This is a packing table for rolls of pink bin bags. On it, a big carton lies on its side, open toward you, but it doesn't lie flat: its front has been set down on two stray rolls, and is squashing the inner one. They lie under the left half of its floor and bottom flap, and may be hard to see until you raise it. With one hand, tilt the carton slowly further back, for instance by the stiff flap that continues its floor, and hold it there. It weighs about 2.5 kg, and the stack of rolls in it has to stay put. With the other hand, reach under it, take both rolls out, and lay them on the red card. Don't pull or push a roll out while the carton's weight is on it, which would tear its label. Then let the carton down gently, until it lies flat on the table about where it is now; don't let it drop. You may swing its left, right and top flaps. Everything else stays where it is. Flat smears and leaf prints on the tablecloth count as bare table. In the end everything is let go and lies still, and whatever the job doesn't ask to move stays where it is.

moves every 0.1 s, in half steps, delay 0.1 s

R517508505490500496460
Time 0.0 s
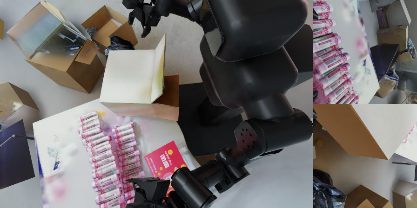C572 R468677406455583466439500580105e566656417 L461675210417556504505501600105e570673240

R537514510483500493460
R568530519470504487462
R590542521459506481480
R604556521453512476493e578478472
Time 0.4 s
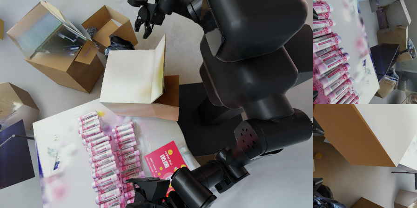C572 R478680407461579452439517577064e573657412 L461675210417556504505501600105e570673240

R611562516452514474500e576466480
R616568511452516472500
R609570500452518472500
R602572486452520472500e548476478
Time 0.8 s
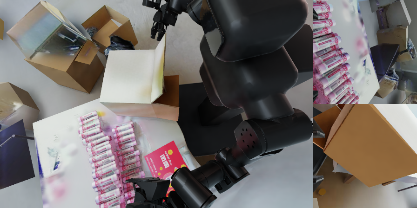C572 R499692408469564430452553570060e586653406 L461675210417556504505501600105e570673240

R597574480454522470500e543472487
R596576471454524470500
R591576464454526472500
R579574454454528474500e518496477
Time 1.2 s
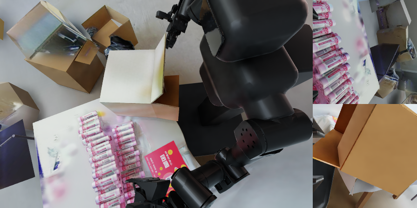C572 R515705404468547418471578556060e593650401 L461675210417556504505501600105e570673240

R571572449454530474500e513498482
R564572442456530474500
R555568436455532476500
R534558429459532481500
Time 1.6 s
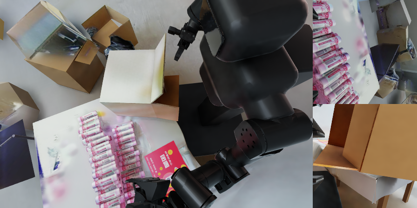C572 R531720393454523414498596527060e595651395 L461675210417556504505501600105e570673240

R522552429460532483500e495508491
R513538443472524487500
R509528457480516489500
R500510478490508496500
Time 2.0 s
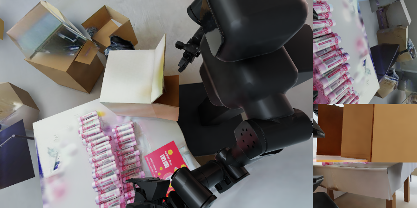C572 R535729381439509421512599502060e594653392 L461675210417556504505501600105e570673240

R500504490
hold
hold
hold
R491504482500500500475
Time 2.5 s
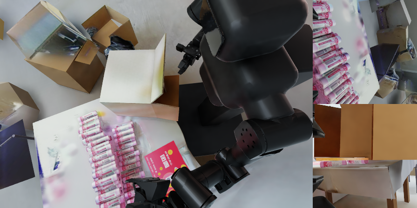C572 R535730379438508422513599500060e594654391 L461675210417556504505501600105e570673240

R480508464500500500476
R466508446498500502483
R456508436498502502495
R464504447
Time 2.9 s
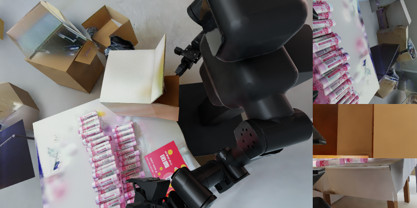C572 R531732373437508423513599500038e594654391 L461675210417556504505501600105e570673240

R476500464
R488500484500498500463e498498512
R493498493500498500463e500496512
R502500498500498500475
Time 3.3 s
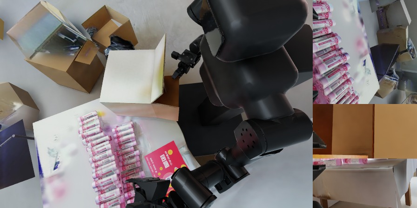C572 R525732365437507423512599499017e593655391 L461675210417556504505501600105e570673240

R502500500500500500493
R500500500500500500494
R500500500500500500494
R500500500500500500494
R500496500 L516508513502502502460
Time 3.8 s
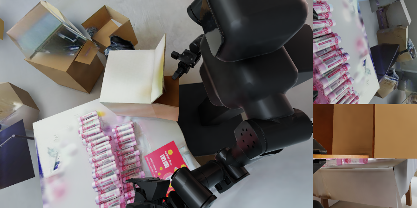C572 R525732365437507423512599499007e593654391 L461675210417556504505501600105e571673240

R500494500500500498494 L530518525502506502460
R500490500499500496494 L557536548504510503463e585504536
R498486500e509480532 L575546563505512505482e615496552
R498482500499502496494e510474538 L587558573505512505494
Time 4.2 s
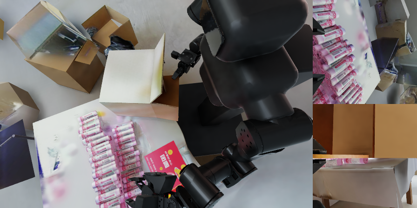C572 R525731365437509423514599499007e594653392 L468679217416554510511500599064e581673246

R498478500499498494494 L589560576505514505500
R498476500499498494494 L590564582505514505500e634452559
R496474499499500494494 L590566580506514503500e629436540
R496474499499500494494e509472532 L592568582506516501500
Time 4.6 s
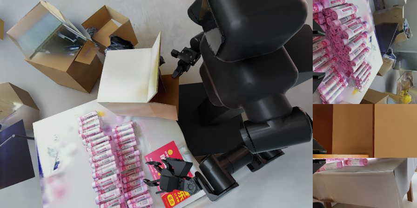C572 R525728366437511423519598499007e596649397 L485690233415548520521498598060e607667259

R494474501499500494494e507468542 L587570585508514503500
R496474499499498494494 L587572589508514503500e583428512
R494474499499498494494 L587572589508516503500e571432487
R494472499499500494494 L586572593508518503500
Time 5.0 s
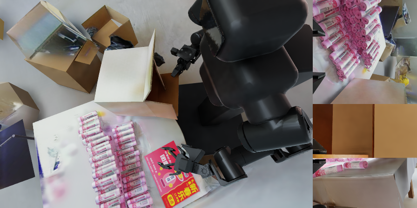C572 R524723366438514423524597498007e598644403 L501702250415543530532496595060e625654265

R494474501499500494494e502470535 L582572593508516503500
R492474501499500494494e499468542 L580572594508514503500e524470476
R494474499499498492494 L578572594508514503500e517480460
R494474499499498494494 L576572602508518503500
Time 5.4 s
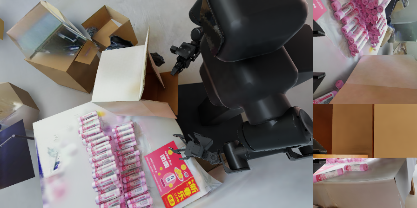C572 R522718366438517423530595498007e599639407 L517715268417538541542494591060e631647263

R494476499499500494494 L570572603508518503500
R494480499e495478528 L559566599506514503500e483522479
R494482499499500496494e492476533 L549562595506514503500e476528472
R496486499 L535546581506514503500
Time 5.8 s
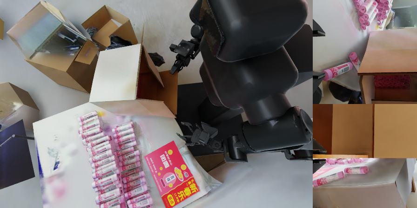C572 R521715366439520423534594497007e599636410 L529728288421533551552492585060e630649260

R496488499498498498494 L518534560504508503500
R496492499 L505516531e486514488
R498494500 L500506512e493506481
R498496500
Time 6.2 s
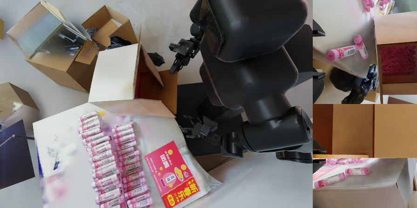C572 R521713366440521423536593497007e598634413 L533734297423531555556492582060e626653258

R498496500
R498496500
R498496500
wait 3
L490506511500496500491
L480512521500490500491
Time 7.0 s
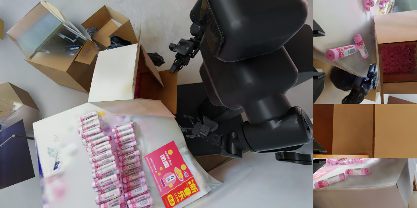C572 R521713366440520422536593497007e598634413 L532734298423531555556492583059e626653258

L461518538502480498494
L448522546502474498500e469530525
L446518544500482500500e463532502
L455514541
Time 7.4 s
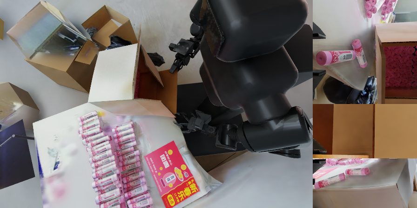C572 R521713366440520422536593497007e598634413 L524738304415531543543491590052e622657263

L467508527
L475504516
L491504507500498500460e487510478
L500504502500498500460e492506474
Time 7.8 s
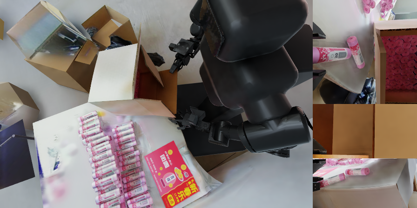C572 R521713366440520422536593497007e598634413 L517739308415531542542492591047e617661264

L505504505500504500469
L503502505500502498488
L504502503500500498492
L504502501500500498492
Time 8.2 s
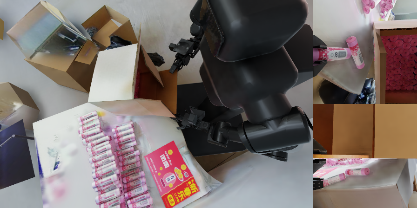C572 R521713366440520422536593497007e598634413 L517739309415531542542492590018e616662261

L502502500500500500493
L509492493500496500490
L516482487500492500490
L518464454500484500490e534472469
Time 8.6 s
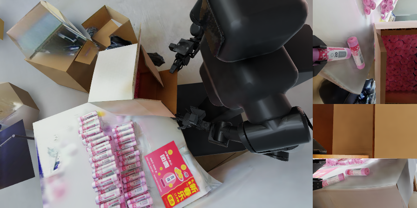C572 R521713366440520422536593497007e598634413 L519739308414531541540491591018e618660260

L515452423500476502490e539464458
L506456400500468502490
L497464384502462502490
L485476368500462502490
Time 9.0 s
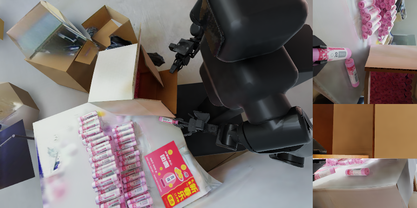C572 R521713366440520422536593497007e598634413 L521732292408532523521491597018e624654255

L481486367500464502490e508490479
L478494367498464502490e496500477
L473498370498468502490
L468506373499472504490
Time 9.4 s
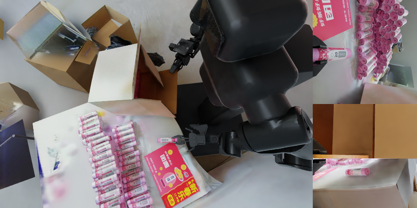C572 R521713366440520422536593497007e598634413 L519731265405532499495491599018e626652252

L468514373499472504490
L475524394498480502490
L477528417498486502490
L484526449500492502490
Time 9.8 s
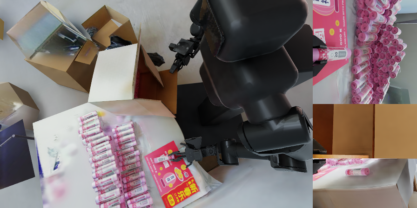C572 R521713366440520422536593497007e598634413 L514735243407531483479491597018e621656250

L490522474
L495510491e487508490
L497502495e496502489
hold
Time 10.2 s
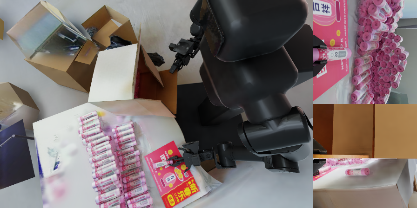C572 R521713366440520422536593497007e598634413 L512738238407530481477491597018e618659250

hold
hold
L500502498500500498531
L500502498500500498531
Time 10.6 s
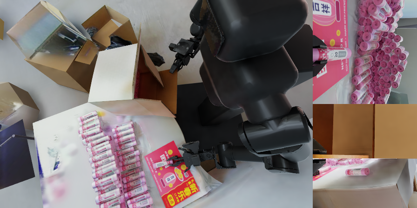C572 R521713366440520422536593497007e598634413 L512738238407530481477491597020e617659249

L500502498500498500524
L503502496500498500508
hold
hold
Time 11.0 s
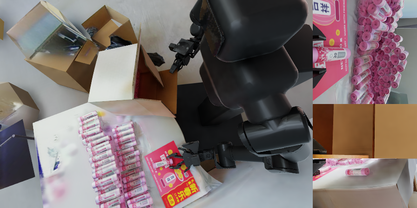C572 R521713366440520422536593497007e598634413 L512738238407530481477491597047e618659249

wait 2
L505484505
L511464510
L489450543500502502513
L464444573499504504512
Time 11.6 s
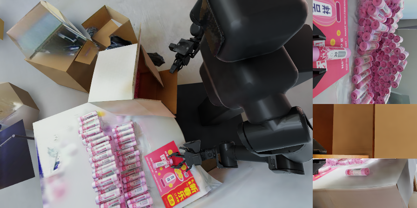C572 R521713366440520422536593497007e598634413 L513736240407532480476492597049e620657249

L443460600501514504508
L433480609501522504500
L429494608501534504500
L431498610501544504500
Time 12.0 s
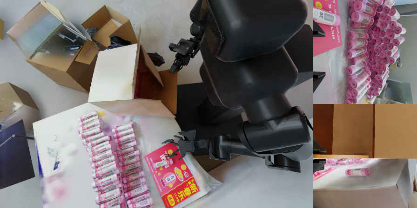C572 R521713366440520422536593497007e598634413 L503731259406532491488492599059e619658250

L444504594500550502500
L454504584500552502500
L462504569499554504500
L467502565501554504500
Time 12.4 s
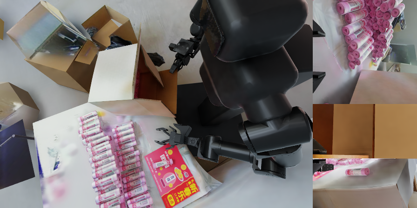C572 R521713366440520422536593497007e598634413 L494733278409532526524491597059e609664244

L474504557500552502500
L480502558500552502500
L485502552500554502500
L488502551500554502500
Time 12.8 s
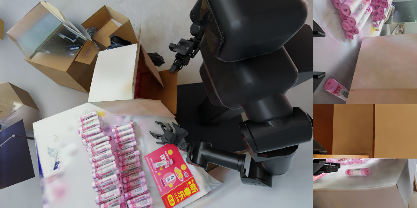C572 R521713366440520422536593497007e598634413 L490735290426532559559490580059e597667237

L492502545499552504500
L497502544499552504500
L504504539500552502500
L504500537502548502500
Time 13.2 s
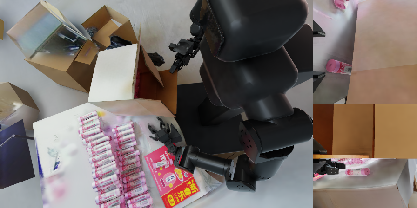C572 R521713366440520422536593497007e598634413 L490737298450532580583490556059e585669233

L505500529501538504500
L505500521499528504500
L502498512500514502500
L497494508
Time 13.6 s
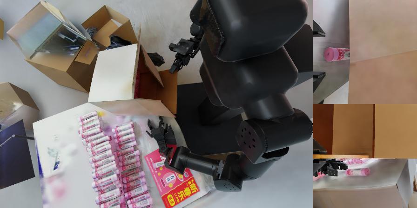C572 R521713366440520422536593497007e598634413 L492738304474531591595491530059e573671234

L499494506
L499494506
L499494506
L499494506
L499496504
hold
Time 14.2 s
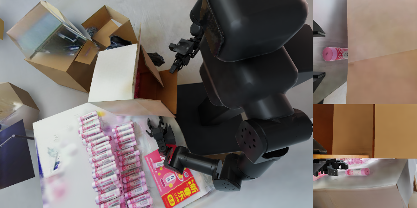C572 R521713366440520422536593497007e598634413 L492737304475531592595491529059e572671234

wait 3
L495502517500500500493
L492506533500500500493
L488508549500500500495
L487512553
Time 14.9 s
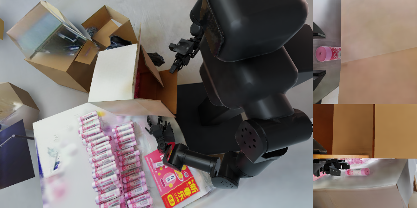C572 R521713366440520422536593497007e598634413 L491738309475531592595492529053e570672236

L489508541
L492508525
L495506507498498500460
L500504502500500500460
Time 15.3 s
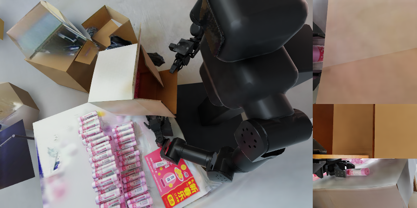C572 R521713366440520422536593497007e598634413 L489739317475531592595492529047e568673241

L502502498500500500469
L500502498500500498487
L500502498500500498492
L500502498498498500492
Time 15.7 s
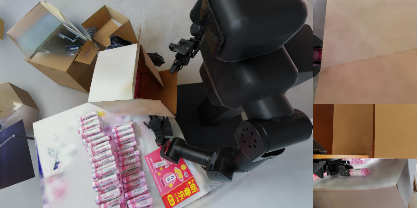C572 R521713366440520422536593497007e598634413 L489739317475530592595492529018e567673241

L500502498498498500492
L503500492500494500490
L502500488500486500490
L506496477500470498490
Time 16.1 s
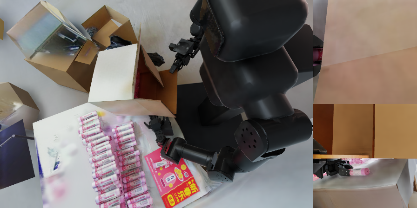C572 R521713366440520422536593497007e598634413 L489739317472531591594492532018e570673241

L508494467500460498490
L515490460500452500490
L515486456500448500490
L520486455502446500490
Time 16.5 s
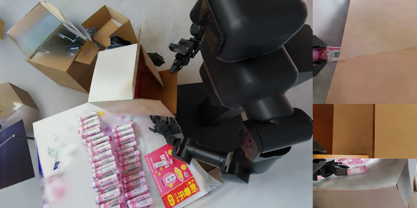C572 R521713366440520422536593497007e598634413 L490738309446531578580492559018e584671240

L518484450502446500490
L521486449500446500490
L521484447500446500490
L526484443502446500490
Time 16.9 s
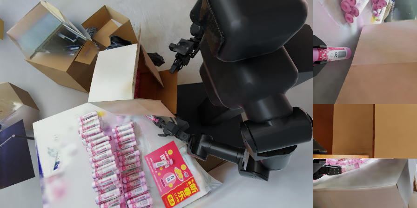C572 R521713366440520422536593497007e598634413 L493737300423531555556492583018e599668242

L527486438502444500490
L532488430500444500490
L535488425500446500490
L543490410500446500490
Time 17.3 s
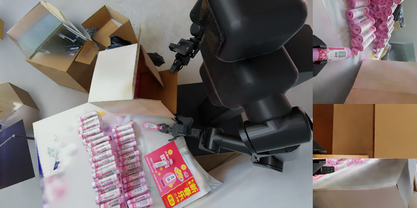C572 R521713366440520422536593497007e598634413 L499734285406531516514491599018e612663252

L547490398500446500490
L555498389500456500490e529478499
L557502386500466500490e522480477
L548518405498482500490
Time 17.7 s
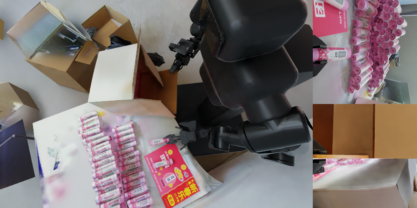C572 R521713366440520422536593497007e598634413 L509733265406531484480490597018e619659256

L539526425498490500490
L524528453
L510524475
L499512492e490506488
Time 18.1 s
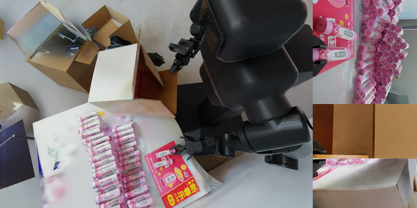C572 R521713366440520422536593497007e598634413 L516738252408531478474491596018e619658253

L499504496e494502487
hold
hold
hold
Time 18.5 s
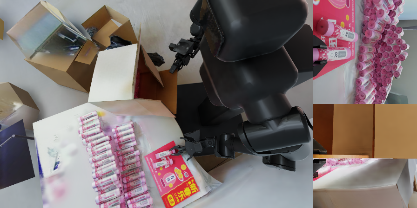C572 R521713366440520422536593497007e598634413 L516738252407530477473491596018e618659252

L500500498500500498531
L500500498500500498531
L500500498500500500523
L502500498500500500507
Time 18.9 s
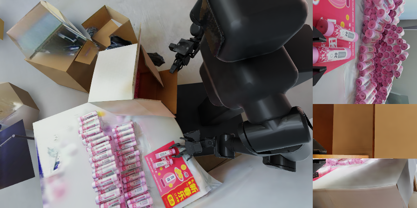C572 R521713366440520422536593497007e598634413 L516738252408531477474491596043e618659251

hold
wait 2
R502506498 L504486501
R504510499501500504494 L506470499
R508520499501500506494 L510446504496490510513
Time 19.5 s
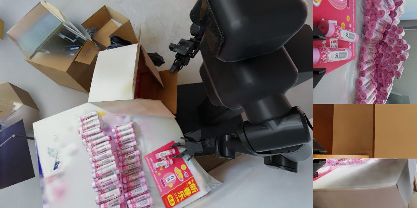C572 R521713366440520422535594497007e598634413 L517737252408532477473491596047e620658251

R508524499501502506494 L511432506495480517513
R510532500501502508494e485516504 L510444514497480516509
R512536498500500510494e481520505 L507456509496484512500
R512540498502498512494 L501476504499492508500e497502493
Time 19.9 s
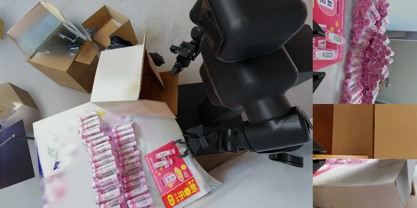C572 R522718366438516423529596497007e597637412 L520727253409523466463492593059e623656255

R512542498502500512494 L500490502e494504475
R511542498500500512494 L495496503
R511542498500500512494 L497496506
R509542497500500512494 L496496501
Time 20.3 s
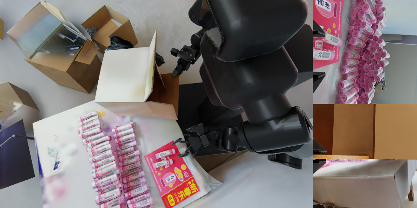C572 R524726366438511423519598499007e593643410 L520725253409521463461491592059e623656254

R509542497500502510494 L496496501
R507542497502502511494e469534491 L498498502e495502483
R507544497502500512494e465536492 Le495502481
R507540497500498512494
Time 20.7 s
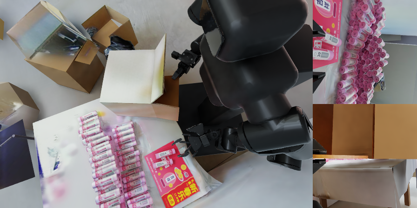C572 R525734366436506424510599499007e588650408 L520725253409521463461491592059e622656253

R505536497500498510494
R502528498501500506494
R502524498501500504494
R502518498
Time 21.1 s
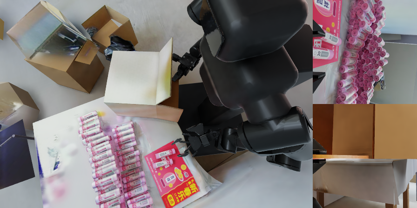C572 R526740366436502423504600500007e583656405 L520725253409521464461491592059e622656252

R502512498499500504494
R502508498 Le496500485
R502508498e485506506 Le496500485
R502506498e490502509
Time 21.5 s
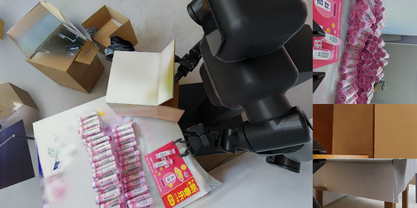C572 R526742366436501423501600500007e580658403 L520725253409521463461491592059e621656251

R503504496
R502502498
R502502498
R502502498
R502502498
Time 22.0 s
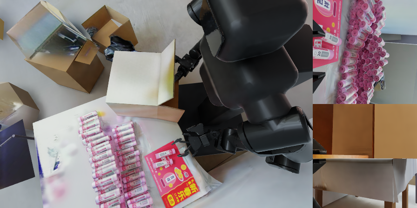C572 R526742366436500423501600499007e579658404 L520725253409521464461491592059e621656250

R502502498
hold
R502502498502500500526
R502502498502500500526
R502500500500500500521
R502500502500500500506
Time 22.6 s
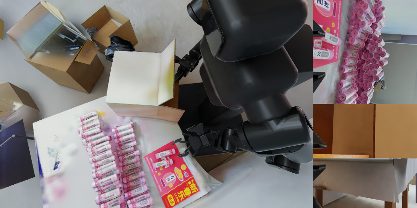C572 R526742365436501423501600500028e579659404 L520725253409521464461491592059e621656250

hold
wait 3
R512500516
R523500530
R542502552502500500529
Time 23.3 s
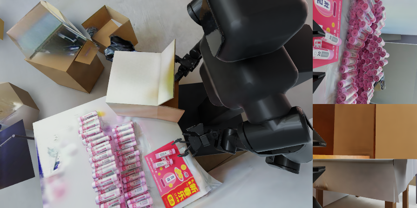C572 R528742367436500423501600499031e579658405 L520725253409521464461491592059e621656250

R554502566502500500529
R547504560502500498520
R535504546502500498506
R514502523
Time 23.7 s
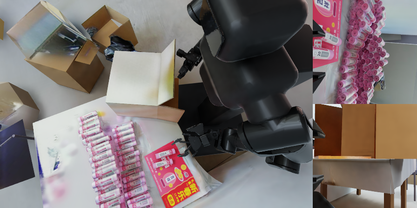C572 R537742378436500423501600499058e578658406 L520725253409521464461491592059e621656250

R503504509
R496500499
hold
hold
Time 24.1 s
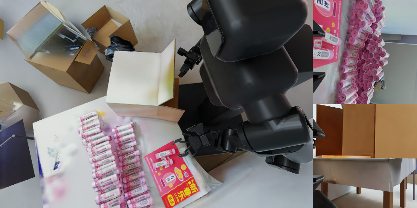C572 R538742380436500423501600500059e578658407 L520725253409521464461491592059e621656250

hold
hold
hold
hold
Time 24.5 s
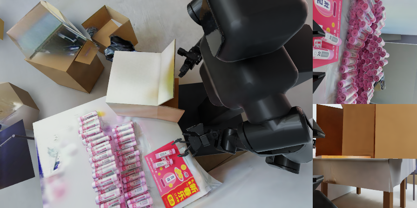C572 R538742380436500423501600500059e578658407 L520725253409521464461491592059e621656250

hold
hold
hold
hold
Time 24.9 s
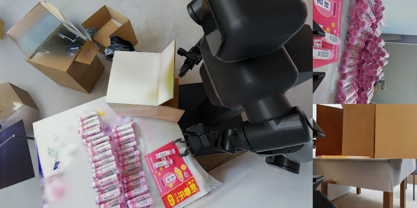C572 R538742380436500423500600500059e578658407 L520725253409521464461491592059e621656250

hold
hold
hold
hold
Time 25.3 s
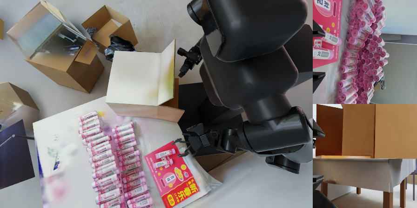C572 R538742380436500423500600500059e578658407 L520725253409521464461491592059e621656250

done
